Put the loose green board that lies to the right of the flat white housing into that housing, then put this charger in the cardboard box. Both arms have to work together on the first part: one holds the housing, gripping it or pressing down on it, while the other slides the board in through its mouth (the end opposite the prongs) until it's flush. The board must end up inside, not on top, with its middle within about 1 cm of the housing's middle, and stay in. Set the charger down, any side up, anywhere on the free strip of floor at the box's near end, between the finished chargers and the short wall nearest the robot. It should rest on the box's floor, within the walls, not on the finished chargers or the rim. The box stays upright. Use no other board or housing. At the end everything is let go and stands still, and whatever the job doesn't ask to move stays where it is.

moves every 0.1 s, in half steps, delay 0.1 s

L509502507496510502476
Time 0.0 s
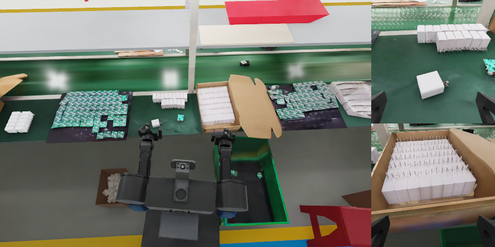C562 R561783390505533594600500495099e566797273 L448783399507535593600499492099e427797285

R496504500 L515502515492518503476
R498504500 L527504532485534509487
R498504498 L540506547477548514500
R498504498 L541506557475556518500
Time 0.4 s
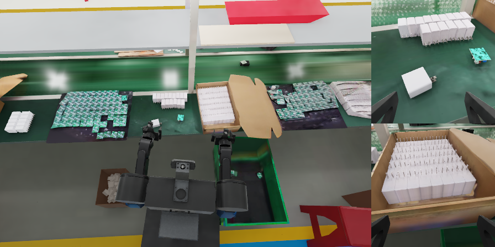C562 R561783390505533594600500495099e566797273 L456785402528547584594502467074e420793294

R498504498 L541510559473558518500
L543516559474558520500
L543516561474556520500
L543520561478554526500
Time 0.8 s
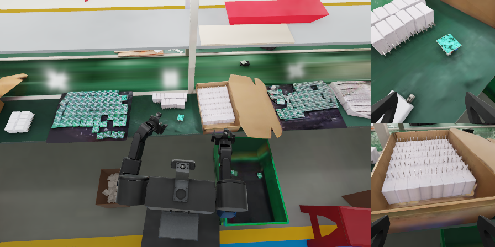C562 R561783390505533594600500495099e566797273 L466787409551563558573504432074e409784316

L543520565484554531500
L545522561489556533500
L545520563493554535500
L549520560495554535500
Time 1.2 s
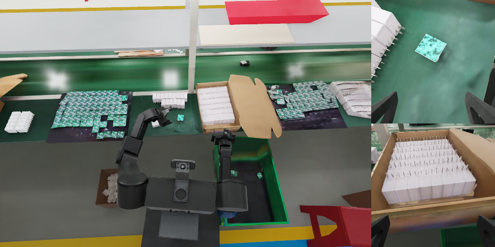C562 R561783390505533594600500495099e566797273 L476790420552581527530512405074e413764345

L563518557495556535500
L558522546492542527500
L549524536492530521500
L529530516493514513500
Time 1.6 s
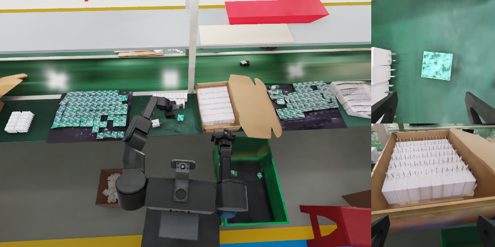C562 R561783390505533594600500495099e566797273 L486793429541590512495515401074e425746363

L522530504494502506500
L516520497
L504510500e506486506
L510498501e504486506
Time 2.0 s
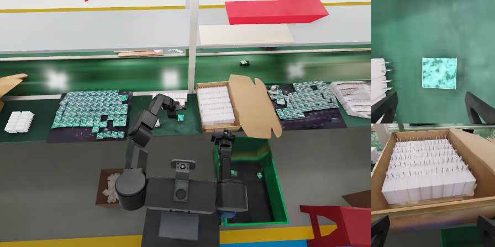C562 R561783390505533594600500495099e566797273 L490798430538592507490512401074e432739368

hold
L499492508
L501490508
L500492506
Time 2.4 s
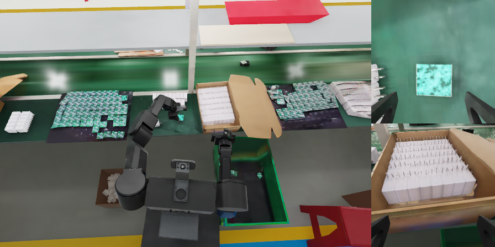C562 R561783390505533594600500495099e566797273 L490799429537593506488511401074e432739368

L500494504
hold
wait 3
L506506500500502500493
L510514499500502500493
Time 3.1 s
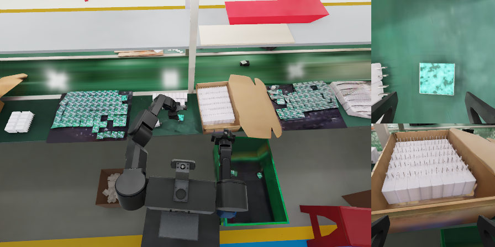C562 R561783390505533594600500495099e566797273 L490799429538592507489512401073e433738369

L516530497
L527542492
L533542485
L527538486496506500500
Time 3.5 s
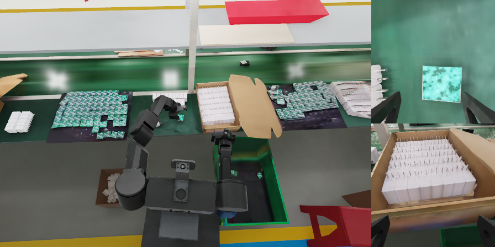C562 R561783390505533594600500495099e566797273 L493803430538592508490513401067e435738369

L511528489e518496505
L501522492
L506504498
L506502498
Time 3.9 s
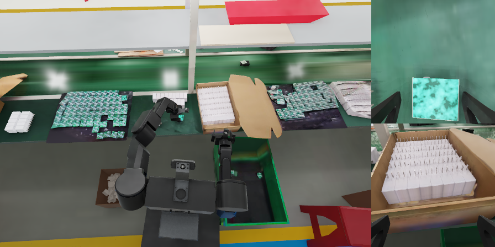C562 R561783390505533594600500495099e566797273 L493807429539592506489511401067e438737370

L508502497500502502469
L508502495500502502469
L510502495500502502482
L510502495500502500491
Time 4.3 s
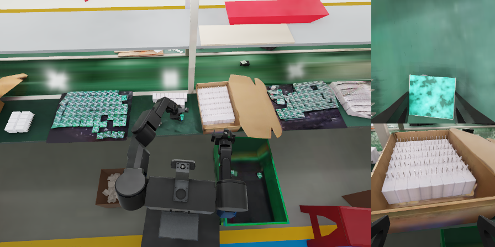C562 R561783390505533594600500495099e566797273 L493807430538592506489511401046e438737370

L508502495500502500491
L508502495500502500491
L508498495
L508494497
L504484494500508498490
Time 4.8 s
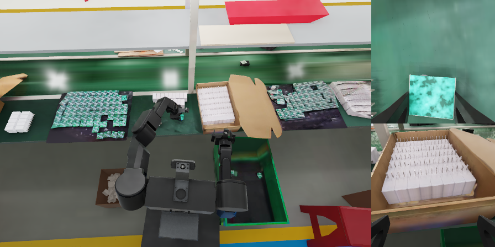C562 R561783390505533594600500495099e566797273 L493807430537593507488512401046e438737370

L501476490500514498490
L491470485500526500490
L481466485500536502490
L467468485502544504490
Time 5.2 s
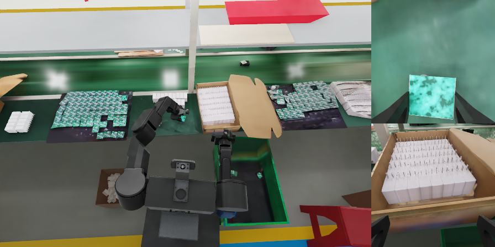C562 R561783390505533594600500495099e566797273 L496803424540591497471510405046e439732371

L460474479502548506490
L460484473501552508490
L464488471501554508490e511434511
L468492470501556508490
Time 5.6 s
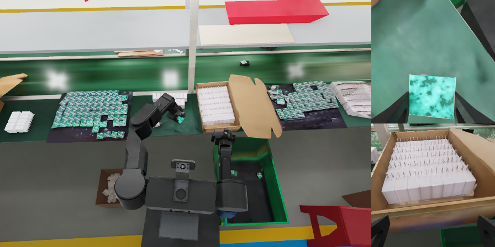C562 R561783390505533594600500495099e566797273 L491800419536591482438509422046e441721374

L459496469501556510490
L460502471499554510490
L465502469497556508490
L470498472498552506490
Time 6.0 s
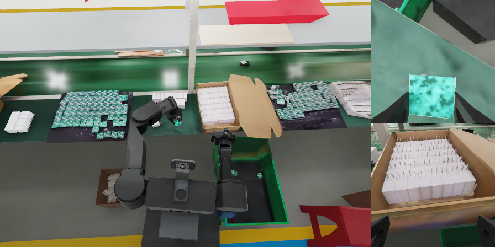C562 R561783390505533594600500495099e566797273 L487800413524592470414506449046e444714375

L474496472500554504490
L476496472500552504490
L470496474498550506490
L472496480498548506490
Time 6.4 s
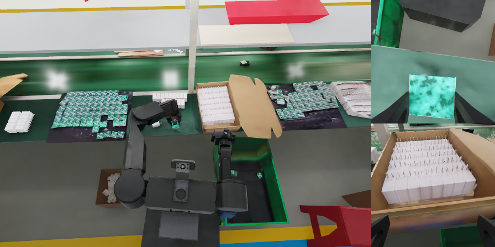C562 R561783390505533594600500495099e566797273 L484800407506593463400503492046e444709375

L477496484500544504490e482496499
L483496485500536504490e480500500
L490498481496528498490
L489500487498528500490
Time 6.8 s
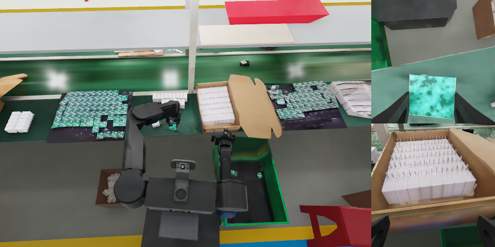C562 R561783390505533594600500495099e566797273 L481799405494593463402500518046e444708375

L487502489500524502490
L486502495500520502490
L488502497500518502490
L488512501502510502490e488516499
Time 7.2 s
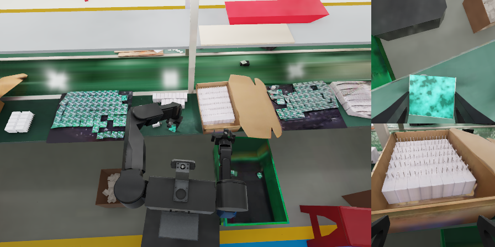C562 R561783390505533594600500495099e566797273 L480800403486592465407500536046e444708375

L492522501500506500490e488526499
L502526494
L492534495
R483496493498490498500 L490518505
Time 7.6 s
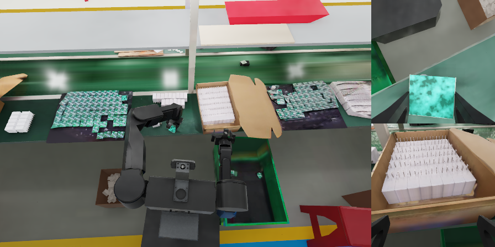C562 R561783390505533594600500495099e567797273 L480804402485592465408500540046e444711375

R465490489498478498500 L491510507
R438478475498460496471 L494506504
R425468466495448492471 L496506500
R415462461497442492483 L496502500500498500530
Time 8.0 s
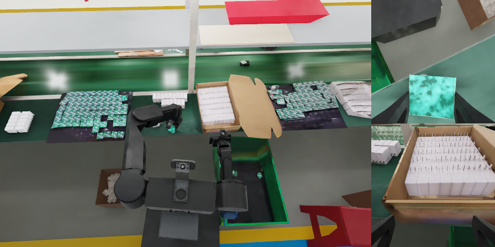C562 R551783387485537592599501515078e571796272 L479804403485592465408500540046e444712375

R409460461497442492500 L496502500500498500530
R408472477497446492500 L496486500500498500522
R410474501504450494500 L496470500
R414502527502458494500 L483456507500512500500
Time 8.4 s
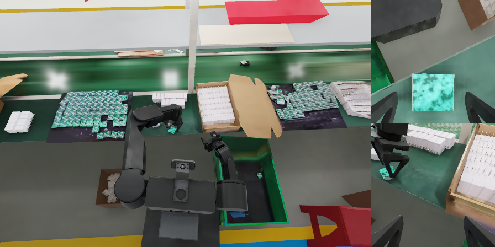C562 R529778379448541575582499557068e582792279 L480804402484592465408500540074e443710375

R419534545496466494500 L470444520500526502500
R420550556494470496500 L437456541500544504500
R416550559494470496500 L416476549498560506500e472488498
R408548559494470498500 L400488558497564508500
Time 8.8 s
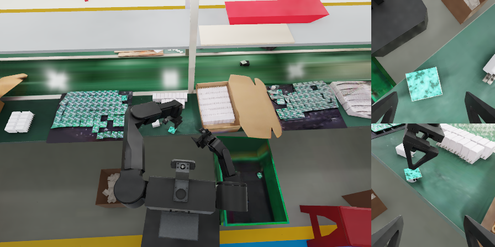C562 R515784385436545562568496573068e582790292 L475795406473592470425500566074e442705375

R406548560494470498500 L399490562496564506500
R411550561492472497500 L404500556499554508500
R413550561494472496500 L415510545500542506500
R428542552496476496500 L434518529500522504500e470526496
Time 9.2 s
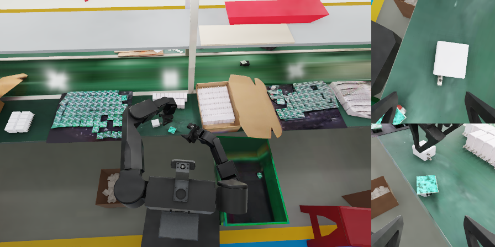C562 R495794396423546543548498588068e576786312 L458795417457589487471500596074e440706375

R443536545494482494500 L449522512500504502500e466530497
R468522529496490496500 L474526498498496494500
R481508520 L480514496
R493498511 L486504501
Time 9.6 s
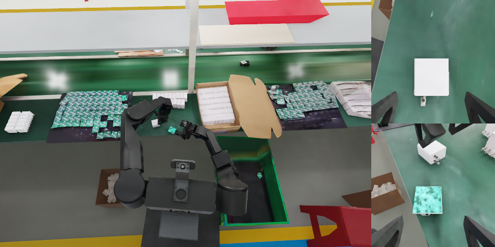C562 R488799400420549535541501591068e571783322 L453797418455589488474500597074e437709374

R493494509 L486504501
R493490509 L486504501
R493490509 L488504501
R493490509 L488504501
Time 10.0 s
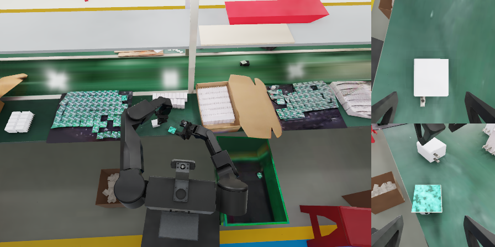C562 R488800401420550535541501591068e571782323 L452798419455589488473500596074e437709374

R492492507 L492502499
R496496504
hold
hold
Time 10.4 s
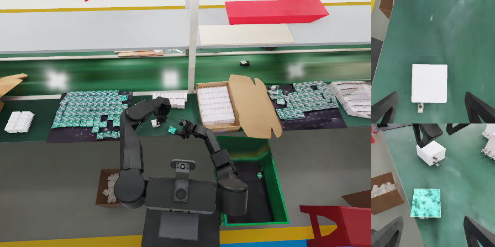C562 R487799401420549535540500592068e570782323 L451798419455589487472500596074e436710374

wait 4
R492506499 L500510498
R486514499 L500518496
R474526496 L495536492500502502500
R468536497498502500500 L493548491
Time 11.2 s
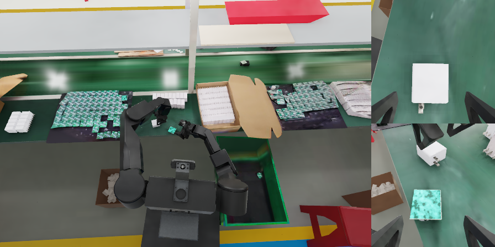C562 R485801402420549535540499592068e569782324 L451801418456589488473500596074e436712374

R472540496 L495544492500502502500e498538498
R477538492 L494534496e498534496
R490532495 L508522497
R496524496 L500508504
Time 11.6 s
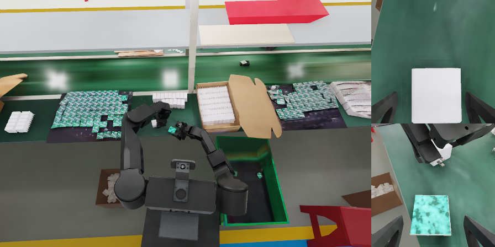C562 R481806402420549536540499592068e565783325 L450808416455589488475500597074e436717374

R498516496 L499500508
R500510494 L500500504
R500506494498500500466 L502502502500502500462
R500506496498500500466 L502502502500502500462
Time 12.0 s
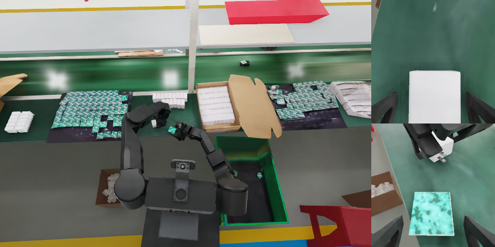C562 R480808402421549535540499591062e565783325 L449808417455589488474500596067e436717374

R500504496500502500479 L502500502500500500476
R500504496500502500494 L504500502500500500489
R498504494500500500494 L504500500500500500489
R500504494498500500494 L504502500500500500489
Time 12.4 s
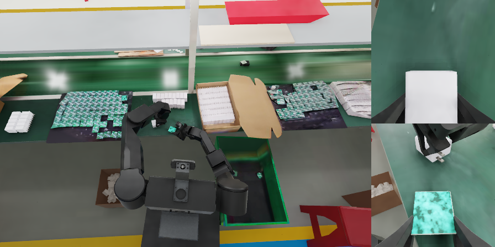C562 R480808402421549536541499591040e565783325 L449808417455589488474500596048e436717374

R500504494498500500504 L502498498
R500502496 L502494500
R500504496 L502484498500494500490
R500504496 L502474498500488500490
R500504496 L502472494500476498490
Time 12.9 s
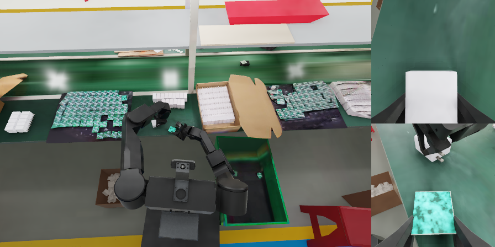C562 R480808402421549536541499591040e565783325 L450808416455588486470500595048e435717374

R500504496 L496470496502464498490
L490468499502454498490
L490468497502450498490
L494470494502448500490
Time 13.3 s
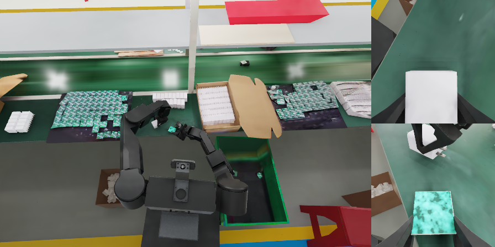C562 R480808402421549537542499591040e565783324 L450804414461588474445500584048e433716374

L495472492500444500490e484474499
L496476494502444498490e490474501
L488480499502446504490
L488488495500446502490
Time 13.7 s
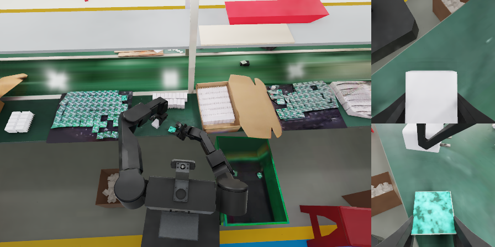C562 R480808402421549537542499591040e565783324 L452801413476589461416500554048e431714373

L490494495500444500490
L492494495500442500490
L496494496500442500490
L500498494500444498490
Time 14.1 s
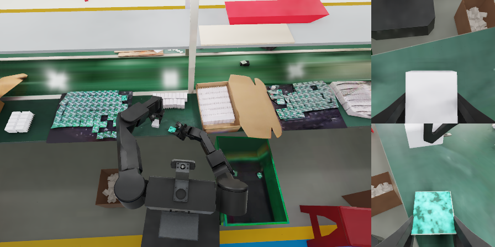C562 R480808402421549537542499591040e565783324 L451799412494589455400498509048e428713373

L499500492500442498490e484492497
L497500492498444498490e482490495
L488496499500446504490
L494492504502444500490
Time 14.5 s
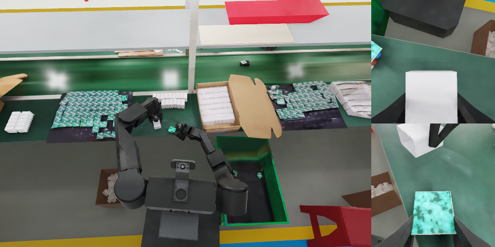C562 R480808402421549537542499591040e565783324 L452800411512589456404498471048e426714372

L496492502500448498490
L502498500500452496490
L502502496498454496490
L500500496498458498490e467508489
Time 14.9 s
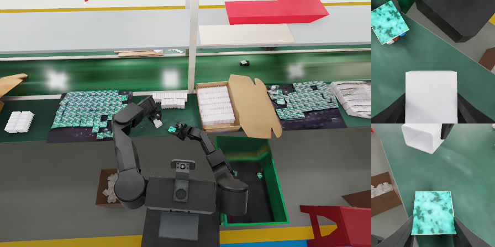C562 R480808402421549537542499591040e565783324 L453799413527590465422499437048e421714371

L500496500500462498490e467508489
R500496500 L496494502502468498490
R500490500 L500496500500472494490
R498482502 L496500498498474496490
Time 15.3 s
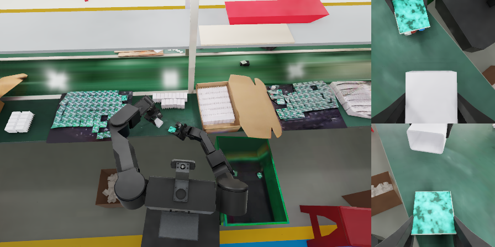C562 R480808402421550536542500591040e565783324 L453799413536590475443499418048e415718368

R496474504 L500498500500474498490
R491474509 L500502500500476498490
R485472513 L500506500500480496490
R479474518504500506500 L502518496500488496490e492510495
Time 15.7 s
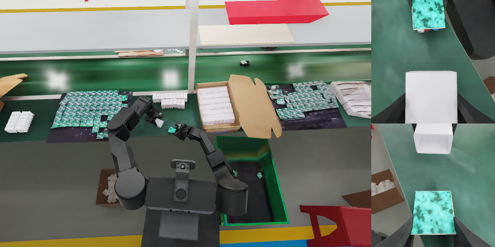C562 R480807401422552535541501591040e564783324 L455801413539590481456500410048e411723366

R479474520504500506500 L504524496500494496490e500502500
R488478523 L484528497499498508490
R492482523 L494518500
R496480522 L500512500
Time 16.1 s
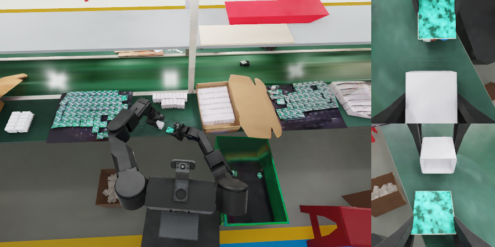C562 R477807401421550534540502591040e562783324 L456804412541589481459499409048e411725366

R496476522506502500500 L504510496
R498474524506502500500 L502504498
R498474522506500502500e506486520 Le500490502
R498474522506500502500 Le500490502
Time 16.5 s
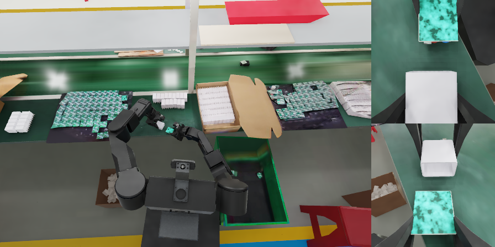C562 R476808400421551534540502591040e562783325 L457806412542589481460499408048e411726366

R504474524506500500500 L492500501
R508480521 L494494504
R505490512 L500494502
R504498506 L500494504
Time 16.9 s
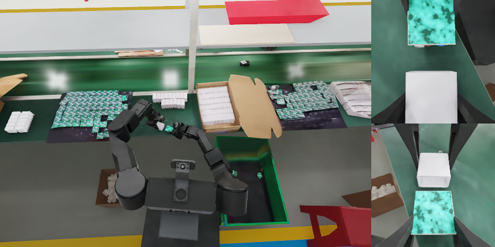C562 R475805402421550535540500592040e562782327 L456807411540589480459498409048e412726366

R504498504 L500494502
R502498504 L500496502
hold
hold
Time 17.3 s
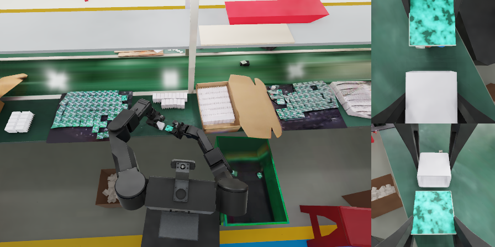C562 R475804403420550535540500592040e562782327 L456806411541589481460499409048e412726366

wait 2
R498500502
R494502502
R488504505
R484508505
R478506504
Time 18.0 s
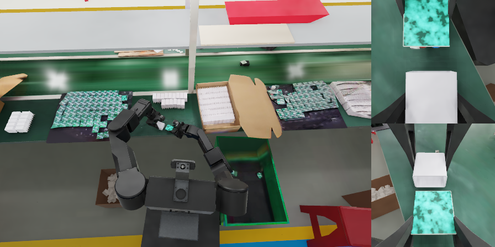C562 R476805404421549536541501591040e562781328 L456806411541589481460499409048e412726366

R472504502
R474500500
R480500500
R486500497
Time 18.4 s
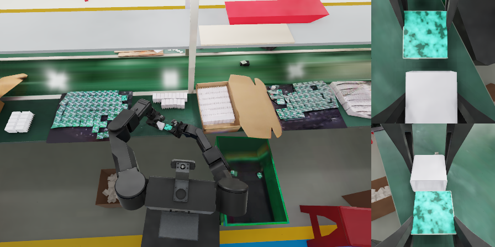C562 R473805405421549535541501591040e560780329 L456806411541589481460499409048e412726366

R488500497
R488498497e503494508
R488500497e502494506
R494500494
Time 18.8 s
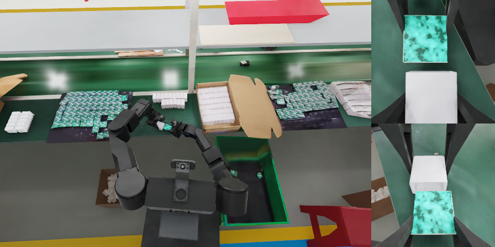C562 R472806406421550536541500591040e560780330 L456806411541589481460499409048e412726366

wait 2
R498502498
R496502498
R492500499
R488500499
R482500501
R476500502
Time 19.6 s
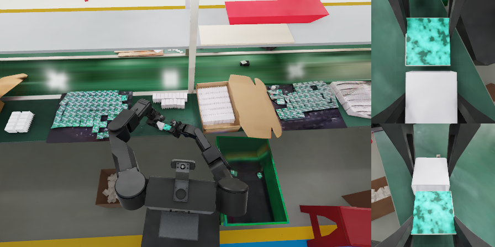C562 R471806405421550535541500591040e559780331 L456807411541589481460499409048e412726366

R474498504
R478494506
R484492505
R484490503e501488514
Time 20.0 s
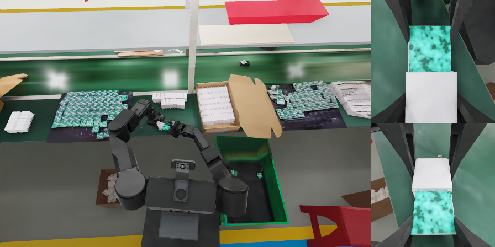C562 R469807406421550535541501591040e558779332 L456807411540590481460499409048e412725366

R484492501e501488514
R490492501 L504498500
R496492502 L510498499
R498492502 L510498499
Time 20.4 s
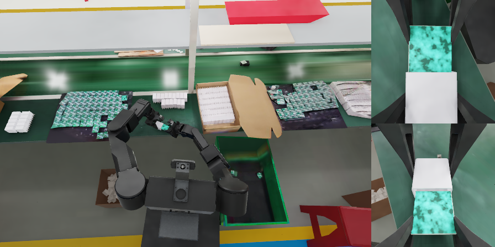C562 R468807406421551535541500591040e558778333 L454807412540590481461499408048e411725366

R498492504 L510498499
R498492502 L508498499
R498494502 L508500499
R498496500 L508500499
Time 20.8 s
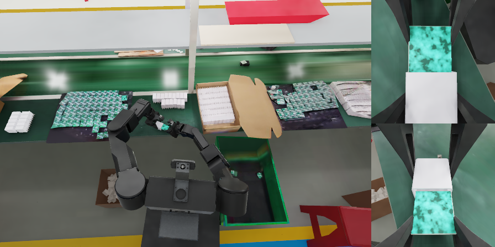C562 R468807406421551535541500591040e558778333 L455807412540590481460499408048e411725366

R498496500 L508498499
R498496500 L506498500
R496496500 L506500500
R496496500 L506500498
R496496500 L506500498
R496496500 L506500498
R496496500 L504500498
R496496500 L504500498
R496498500 L504500498
R496498498 L506500498
R496498498 L504500498
R504498496 L506500498
R511498493 L506500498
R529498486 L504500498
R540498479
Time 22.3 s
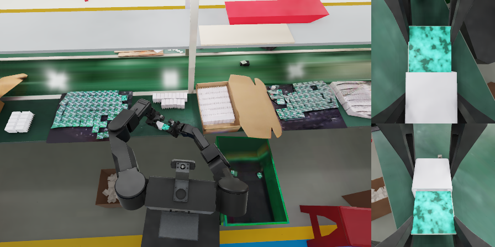C562 R469806406421551535541500591040e559778333 L456807412540590481460499408048e412725366

R544500472 L494502498
R554512472 L480504504
R542512479 L474504506502494504490
R529516488 L478502506
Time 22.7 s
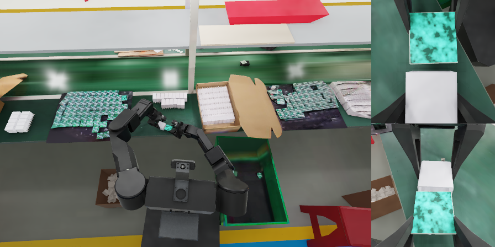C562 R475803403420548535540499592040e564779330 L459806411541589480458500409048e412725366

R511520491 L484498503
R504522494 L488500503
R502524496 L494502502
R502526496 L496502502
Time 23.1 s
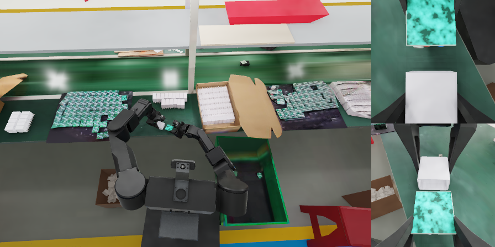C562 R475802403420548535540499592040e565779329 L457806412541590482459500409048e411725366

R502524496
R500524494
R500522494
R502520494
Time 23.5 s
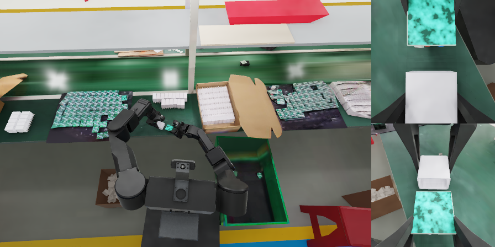C562 R475803403420548535540499592040e565779330 L457806412541590482459500409048e411725366

R504522494
R504522496
R502518496
R502512496
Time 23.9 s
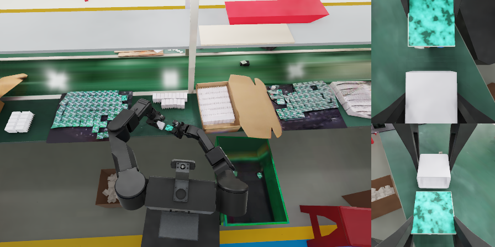C562 R475804403420549535540499592040e565779329 L457806412541590482459500409048e411725366

R500508494
R500508496
R500506496
hold
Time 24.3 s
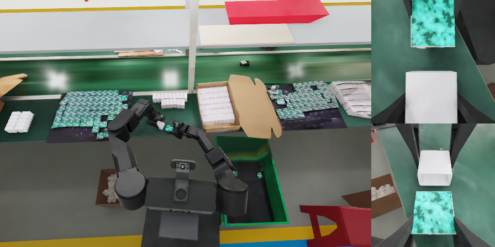C562 R475805403420550535540500592040e565780329 L457806412541590482459500409048e411725366

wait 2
R498500502
R496500502
R489498507
R483496511
R481492514
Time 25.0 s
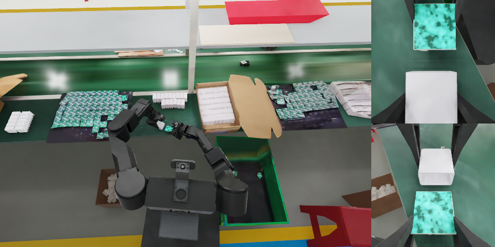C562 R474806403420550534540501592040e563780329 L456806412541590482459500409048e411725366

R485490515
R489486517
R493484517
R495486512
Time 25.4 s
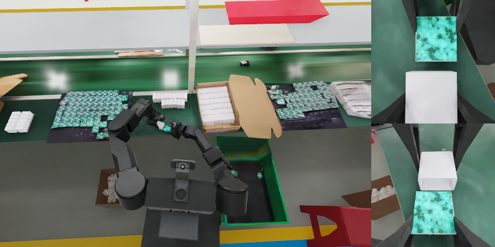C562 R471806404420550534541502591040e561780330 L456806412541590482459500409048e411725366

R497488512
R499488512
R499486510
R499486510
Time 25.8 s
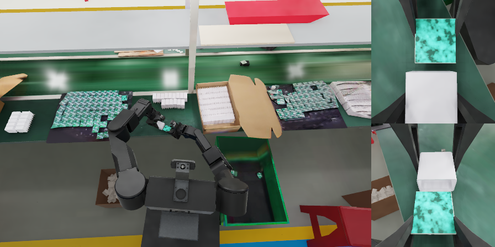C562 R471807404421550534541502591040e561779331 L456806412541590482459500409048e411725366

R499486510
R499488508
R498494504
hold
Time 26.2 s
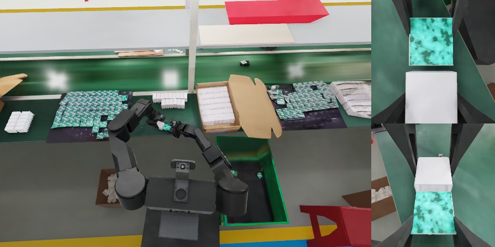C562 R471805405421550535541500591040e561779332 L456806412541590482459500409048e411725366

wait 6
R498500500
R496500500
R492500503
R490500505
R488502505
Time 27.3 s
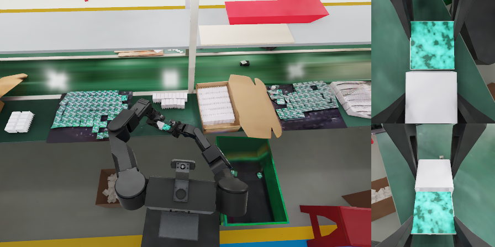C562 R470805405420549535540500591040e560778332 L456806412541590482459500409048e411725366

R488502505
R490502505
R492502505
R496502502
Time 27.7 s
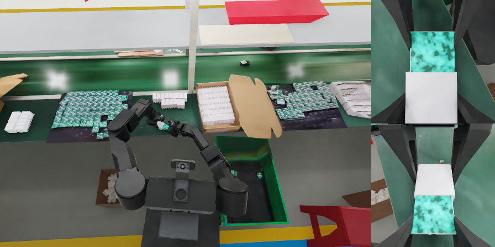C562 R468805406420549535540500592040e558778333 L456806412541590482459500409048e411725366

hold
hold
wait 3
R498502502
R494500504
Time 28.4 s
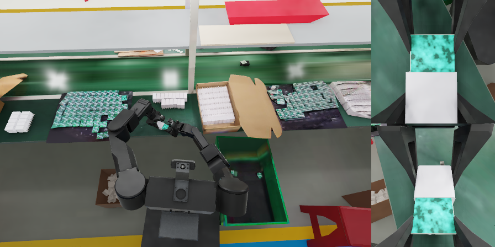C562 R467805407420549535540500591040e557777334 L456806412541590482459500409048e411725366

R487500507
R481500508
R484500503
R490500503
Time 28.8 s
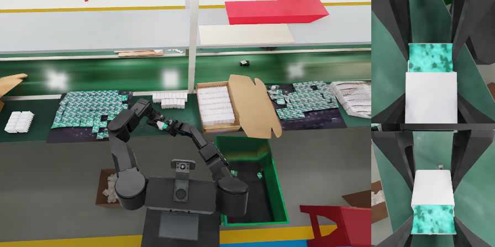C562 R465805408420549535541500591040e556777335 L456806412540590482459500409048e411725366

R498502502500500500518
R500502500502500500518
R509504493502500504513e520498500
R519504488503500508500e532502493
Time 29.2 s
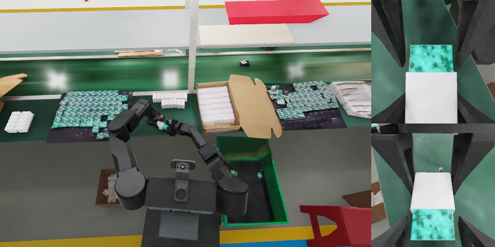C562 R463805408420548536541500591056e556776335 L456806412540590482459500409048e411725366

R539512485505500508500
R557512485505502510500
R545516480503500508500
R532520479500500506500
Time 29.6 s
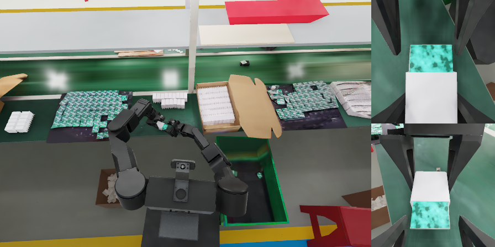C562 R468804407417542537541499591057e560776335 L456806412540590481459499409048e411725366

R517510489500502504465
R511508493498502500465
R502510496498500500478
R496508502
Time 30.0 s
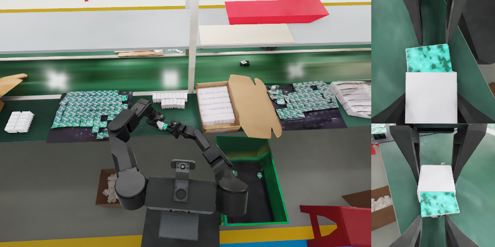C562 R469805405416539536539499592022e562777333 L456806412541590483460501409048e411725366

R491508507
R483512509
R481506514
R483502515
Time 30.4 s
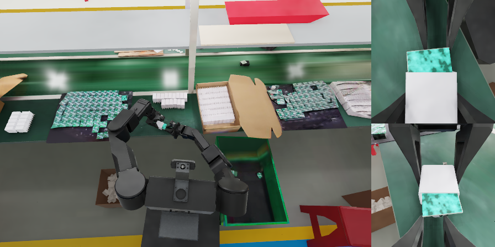C562 R466806406416539536540500592021e559777334 L456806412540590483460500408048e411725366

R485502517 L506498498
R487504517 L506498498
R491502517 L506498498
R495502514 L506498498
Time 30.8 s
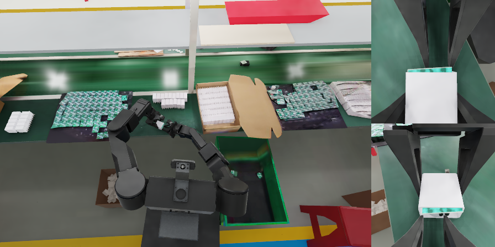C562 R461806408415539536539500592022e555776336 L455806412540590483460500408048e411725366

R501502510 L504498500
R505502510e507488511 L504498498
R507502509e509490509 L506500498
R511500509 L510498497
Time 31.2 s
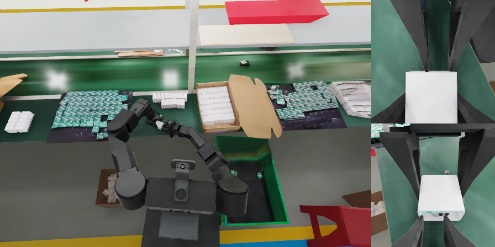C562 R459806408415540536539500592022e554775337 L454806412539590483461500408048e410725365

R511500507 L514498499
R511500507 L514498499
R511500507 L514500497
R511500507 L514500497
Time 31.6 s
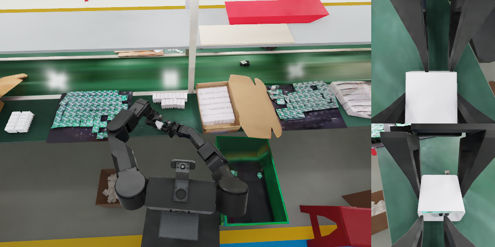C562 R460807408415540536539500592022e555774338 L454806412540590483461500408048e410725365

R513500509 L514498497
R513500509 L514498499
R511500507 L514498499
R508500505 L514500497
R508500505 L512500497
R508500505 L512498497
R508500505 L512498497
R508500505 L512498497
R508500505 L512498499
R508500505 L512498497
R508500505 L512500497
R508500505 L512498497
R508500505 L512498499
R514500503 L512498497
R518502501 L512500497
R538496495498504498500 L512500497
R555494488496506498500 L508498497
R583476485492512495540 L500498500e506486506
R599464484485518491540 L484500503e502482504
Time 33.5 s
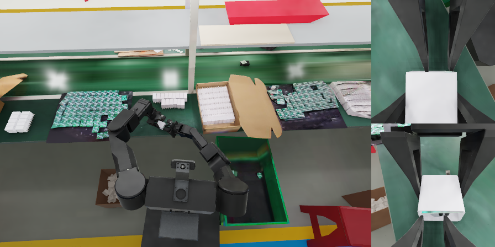C562 R466805407418544536541501591028e559775336 L459806411543588481459500409048e411725366

R607444481485520489539 L473498508501496508490
R600436474481522487519 L499482512502490498490
R598430470481520489508 L517478513499484490490
R600430474481520487500 L529480508497480484490
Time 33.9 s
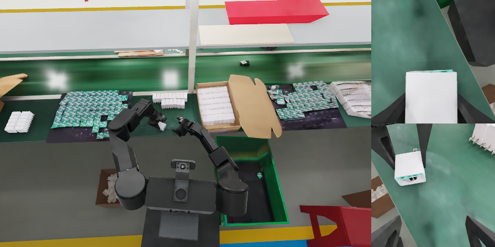C562 R490796405433562540558511580073e572778328 L461803411544588481461499408048e412725366

R606436476481522485500 L534488503494476480490
R604436476481522485500 L538498497492474475490e485522487
R600438476481522485500 L536504497492474473490e485522487
R597438482483522483500 L522510500492476481490
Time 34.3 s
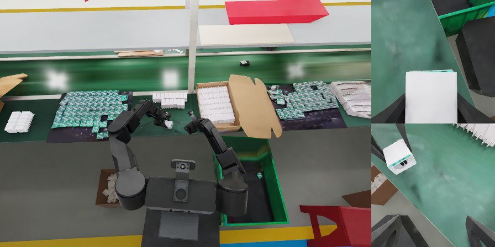C562 R509787402447576538572516568073e580777325 L473800410560578483472501404048e410729364

R572446494483522483500e548454526 L532510497492474477490
R551450506483522483500e540442545 L538512497496474480490
R525474510480518476500 L542506495497476486490
R499490516476520478500 L538504495497476492490
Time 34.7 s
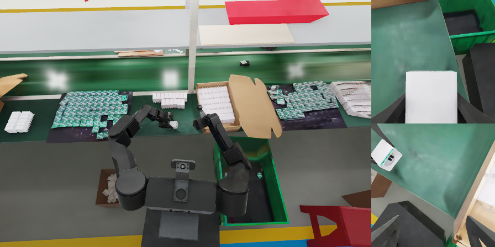C562 R522778402465588532587517547073e587765333 L484801409573568492490500401048e409736361

R493500517474518476500e521370593 L536502497500478496490
R512506527476522472500 L532502493500482498490
R514510527474524472500 L526502494498484498490
R504514522470524474500e466378573 L520504498498484498490
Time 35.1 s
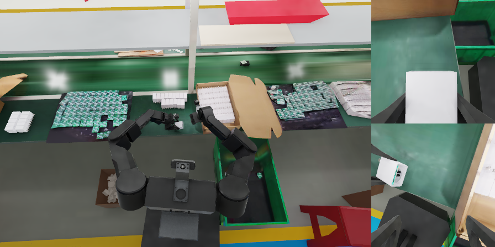C562 R521777406482597518595512529073e587743349 L493801408575567502502501400048e408741359

R500506524474522474500e453384566 L514508499498488502490
R492498527478520478500 L512514497496490504490
R491506517483514485500 L506522500497492512490
R497512510487510489500 L504530498495494518490
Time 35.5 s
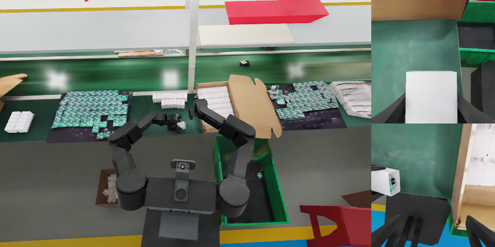C562 R520777409496600505599503515073e581725359 L495802408572569507508501400048e408743358

R500510502492504495500e483466511 L504526498496496520490
R498502502 L500524500496498524490
L496518502496498526490
R496504496 L496508506496498526490
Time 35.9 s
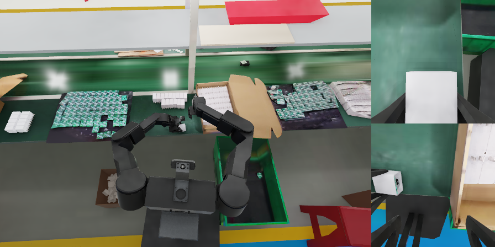C562 R521777411499600500599501511073e577719361 L496807407560580505509500400048e411744360

R496506496e494472504 L494508506498496520490
R496506496e492464507 L492508507497496514490e510500503
R504496504 L491506507499496508490
L491506509
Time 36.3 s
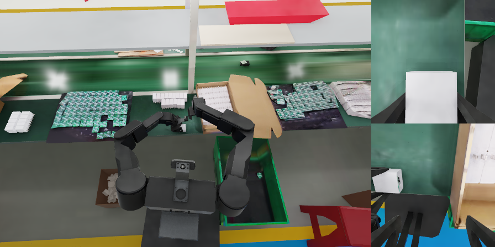C562 R521778410500600499599500512073e576716362 L496808407550587505508501400048e414742362

R496504496 L489504509498494500529
R496506496e496478502 L489504509498494500529
R496504496e496478502 L487504509498494502522
R504496502 L487506507
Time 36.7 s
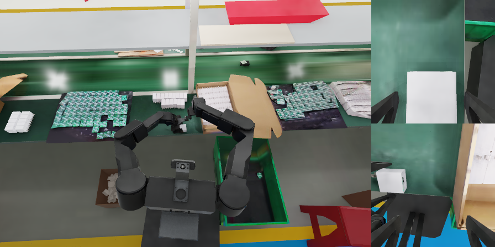C562 R520779410500600499599500512073e576714362 L496808407549587505508501400075e415742362

R498496502 L491504507
L494504502
L496502500
L492498499
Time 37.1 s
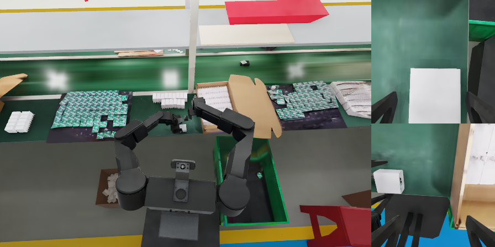C562 R520778410500600500599500512073e576713362 L496808408549587505509500400075e415742362

L484494499
R488510495 L462484497
R473516494e473482510 L443474492
R445530490e449490516 L425460490
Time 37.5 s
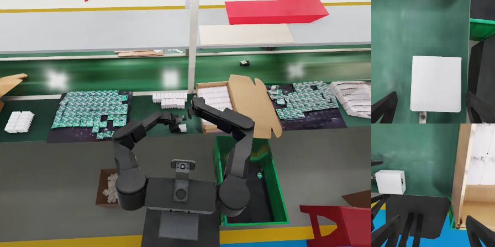C562 R518779410498600500599502511073e574713363 L491807408548587505511499401075e411741360

R436536497504498496500 L415450489
R425548494 L409442491
R427562486 L409440493
R443574484494502498500 L429450496
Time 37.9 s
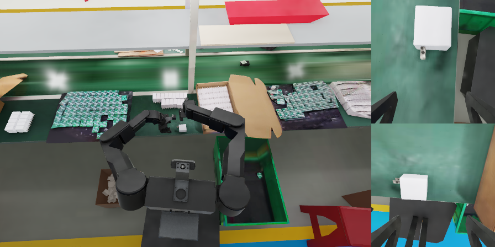C562 R505784409499600502599501513073e562713366 L474800405548587504511498401075e398736355

R453568492 L447460494
R476554498 L476474496
R490544497 L496484496e491502493
R502528498 L502490498e498506496
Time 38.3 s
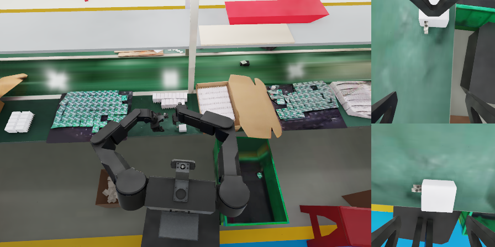C562 R495793408499600500599501513073e552720366 L464794404548588505512499401075e390732351

R504520498 L506492498
R504516496 L506502494
R504514496 L505504492
R504514496 L505502492
R504514496 L504502494
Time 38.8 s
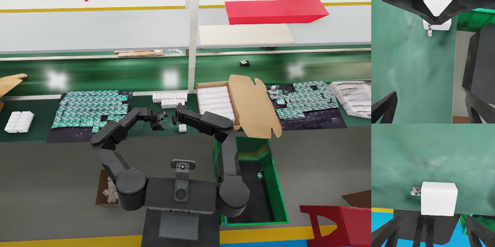C562 R495795408499600500599500512073e552721366 L464792405549587506511500401075e390732351

R504514496 L502502496
R502508498
hold
hold
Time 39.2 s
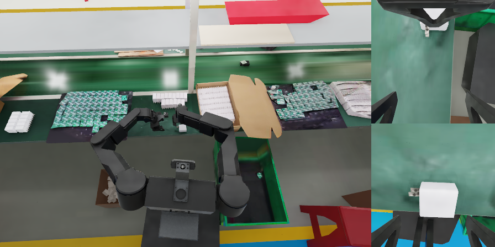C562 R495796407500600499599500512073e552722366 L464793405549587505511500401075e390732351

hold
R502510498500502500500
R504518496
R505536492500504500500
R509548491500508500500
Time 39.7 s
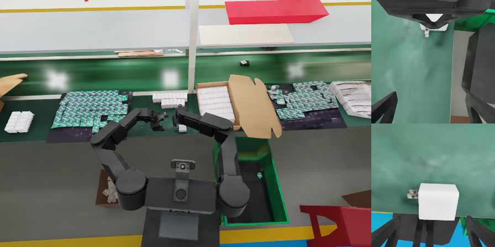C562 R495798407500600500599500511073e552724366 L464793405549587505511500401075e390732351

R509548491498508500500
R508540493
R504520500
R500510502
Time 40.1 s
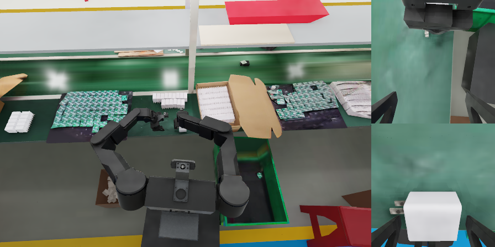C562 R497807406500600500600500507073e551729364 L464793405549587505511500401075e390732351

R498504502
hold
R498500498500500502467
R498500500500500502467
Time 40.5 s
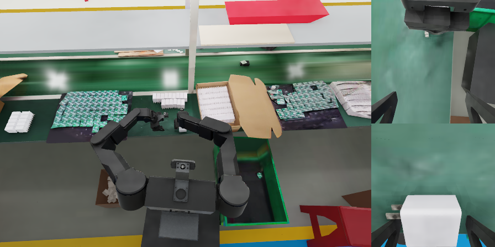C562 R498808406500600500600500507067e551730364 L464793405549587505511500401075e390732351

R498498498498500502480
R500500498498500500491
R500500500500500500491
R500500500500500500491
R500498500
R500496500
R502478500
R502460500
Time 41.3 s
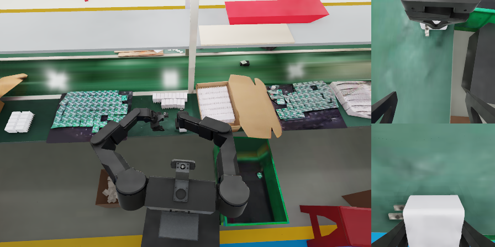C562 R497808406500600499600500507050e551730364 L464793405549587505511500401075e390732351

R504426504
R509390513
R524376520506500502490
R533382517
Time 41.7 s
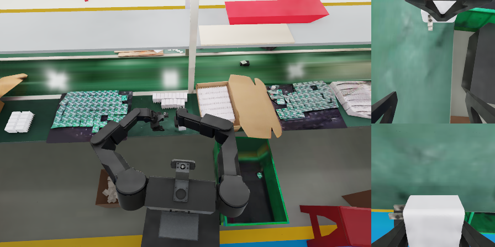C562 R497796405501600498600500508050e554723365 L464793405549587505511500401075e390732351

R547400510
R561410509
R583432509502498502490
R595450509
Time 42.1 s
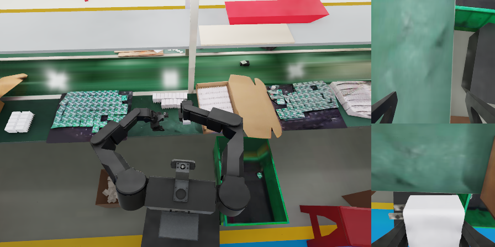C562 R508778407500600499600500508050e565710365 L464793405549587505511500401075e390732351

R604470502502498500490e586452475
R606478498e586454471
R612480501506496496490
R610488499504496500490
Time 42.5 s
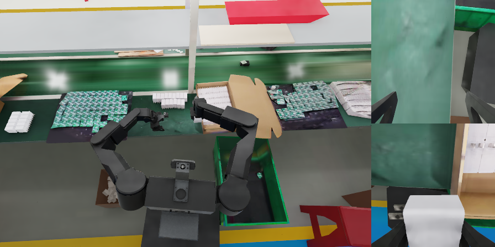C562 R524775407499600499600501510050e579705361 L464793405549587505511500401075e390732351

R604498498
R598500502
R589508503e550482472
R584514501e542486473
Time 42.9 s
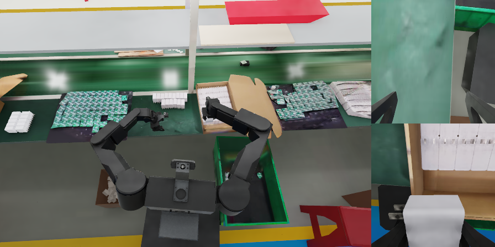C562 R543778407498600501599502513050e593704355 L464793405549587505511500401075e390732351

R572508500
R559500507
R539496507
R527496506
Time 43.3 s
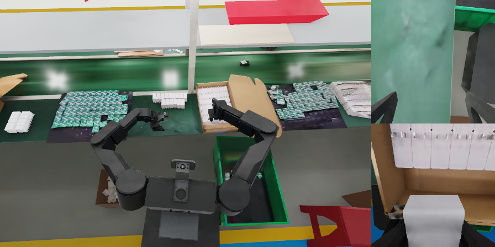C562 R551780406498600499599502513050e597703352 L464793405549587505511500401075e390732351

R520494504
R520494504e502486498
R520494504e502486498
R518488505
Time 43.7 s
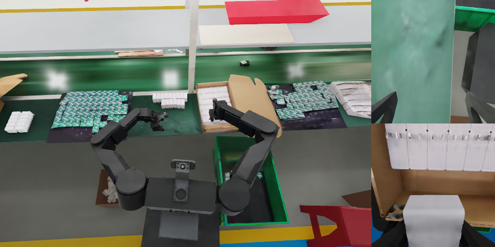C562 R552781406499600499599501513050e598703352 L464793405549587505511500401075e390732351

R513488507
R508492505
R504496502
hold
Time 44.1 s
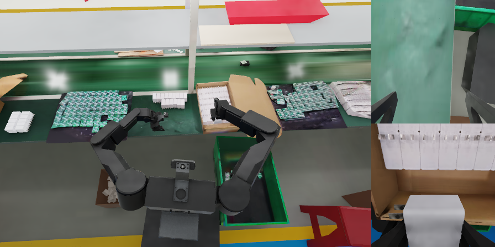C562 R554780407500600500599500512050e598702351 L464793405549587505511500401075e390732351

hold
hold
hold
R500508500
R502516500
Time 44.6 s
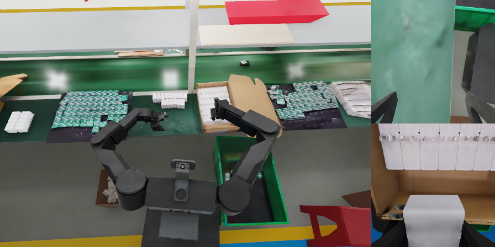C562 R554779407499600501599501512049e598702351 L464793405549587505511500401075e390732351

R504534498
R504552496
R503572492494502498490
R499584488494502498490
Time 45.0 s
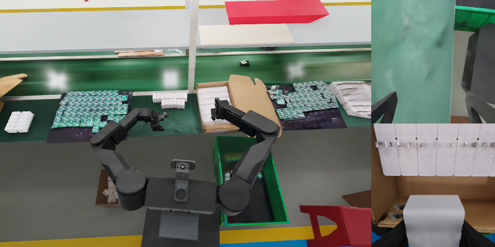C562 R555784408499600502599501511049e598705351 L464793405549587505511500401075e390732351

R497584492
R487582491
R483576493
R483570493496496498490
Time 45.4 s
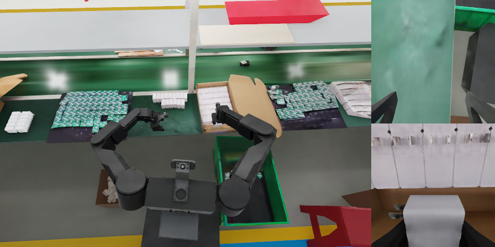C562 R557798408498600501600501509049e597712352 L464793405549587505511500401075e390732351

R485556493
R486546495
R483534493
R483528493e490528503
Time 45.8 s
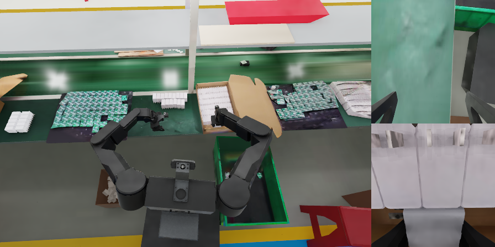C562 R557803408499600501600501508049e595716353 L464793405549587505511500401075e390732351

R481522493e492524503
R477520492
R479512494498496500515
R480510496498496500515
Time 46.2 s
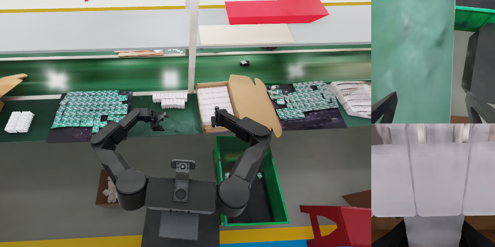C562 R558806408500600500600500509051e595718353 L464793405549587505511500401075e390732351

R478510496500496502512
R484512495
R493510492
R496504496
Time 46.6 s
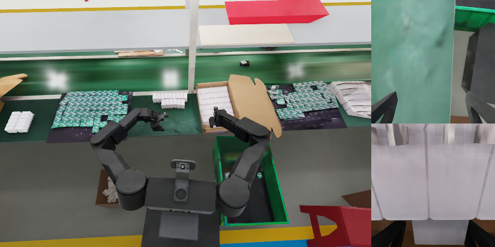C562 R556807407499600500600501509062e594719353 L464793405549587505511500401075e390732351

R494500498
R496494500
R496490500
R498464500
R496442502
R496408504
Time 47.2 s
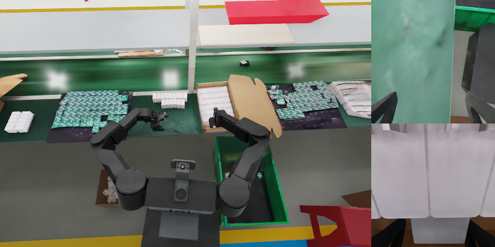C562 R555804406500600498599500510062e595717353 L464793405549587505511500401075e390732351

R501390508
R513388507
R514396505
R508422501
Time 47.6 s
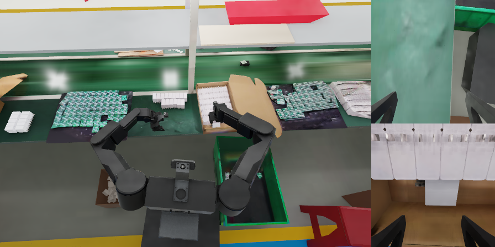C562 R554788407500600499599500512062e596708352 L464793405549587505511500401075e390732351

R506444502
R510470497
R514482497
R514486499
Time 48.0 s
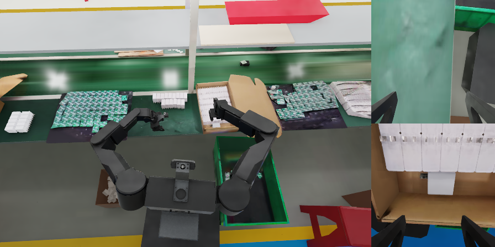C562 R553780407500600500599500513062e598703352 L464793405549587505511500401075e390732351

R512486499
R512486501
R512486499
R510490501
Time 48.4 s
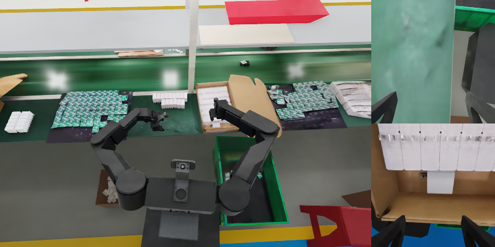C562 R554779407500600500599500512062e598703351 L464793405549587505511500401075e390732351

R504494500
hold
hold
hold
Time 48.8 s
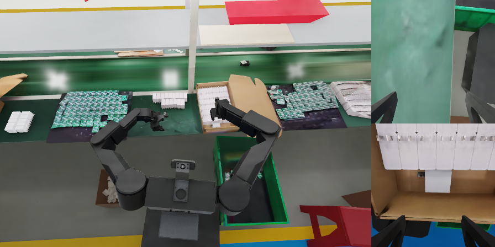C562 R555779407500600500599500511062e599702351 L464793405549587505511500401075e390732351

hold
hold
hold
hold
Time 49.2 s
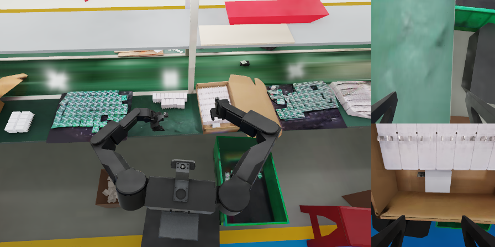C562 R555779407500600501599500511062e599702351 L464793405549587505511500401075e390732351

hold
hold
hold
hold
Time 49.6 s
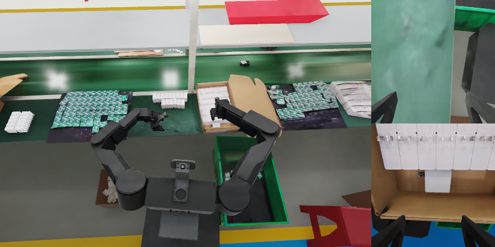C562 R555779407499600501599500511062e599702351 L464793405549587505511500401075e390732351

hold
hold
hold
hold
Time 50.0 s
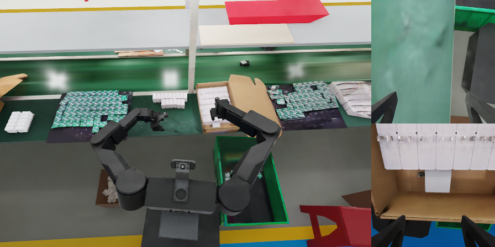C562 R555779407499600501599500511062e599702351 L464793405549587505511500401075e390732351

done
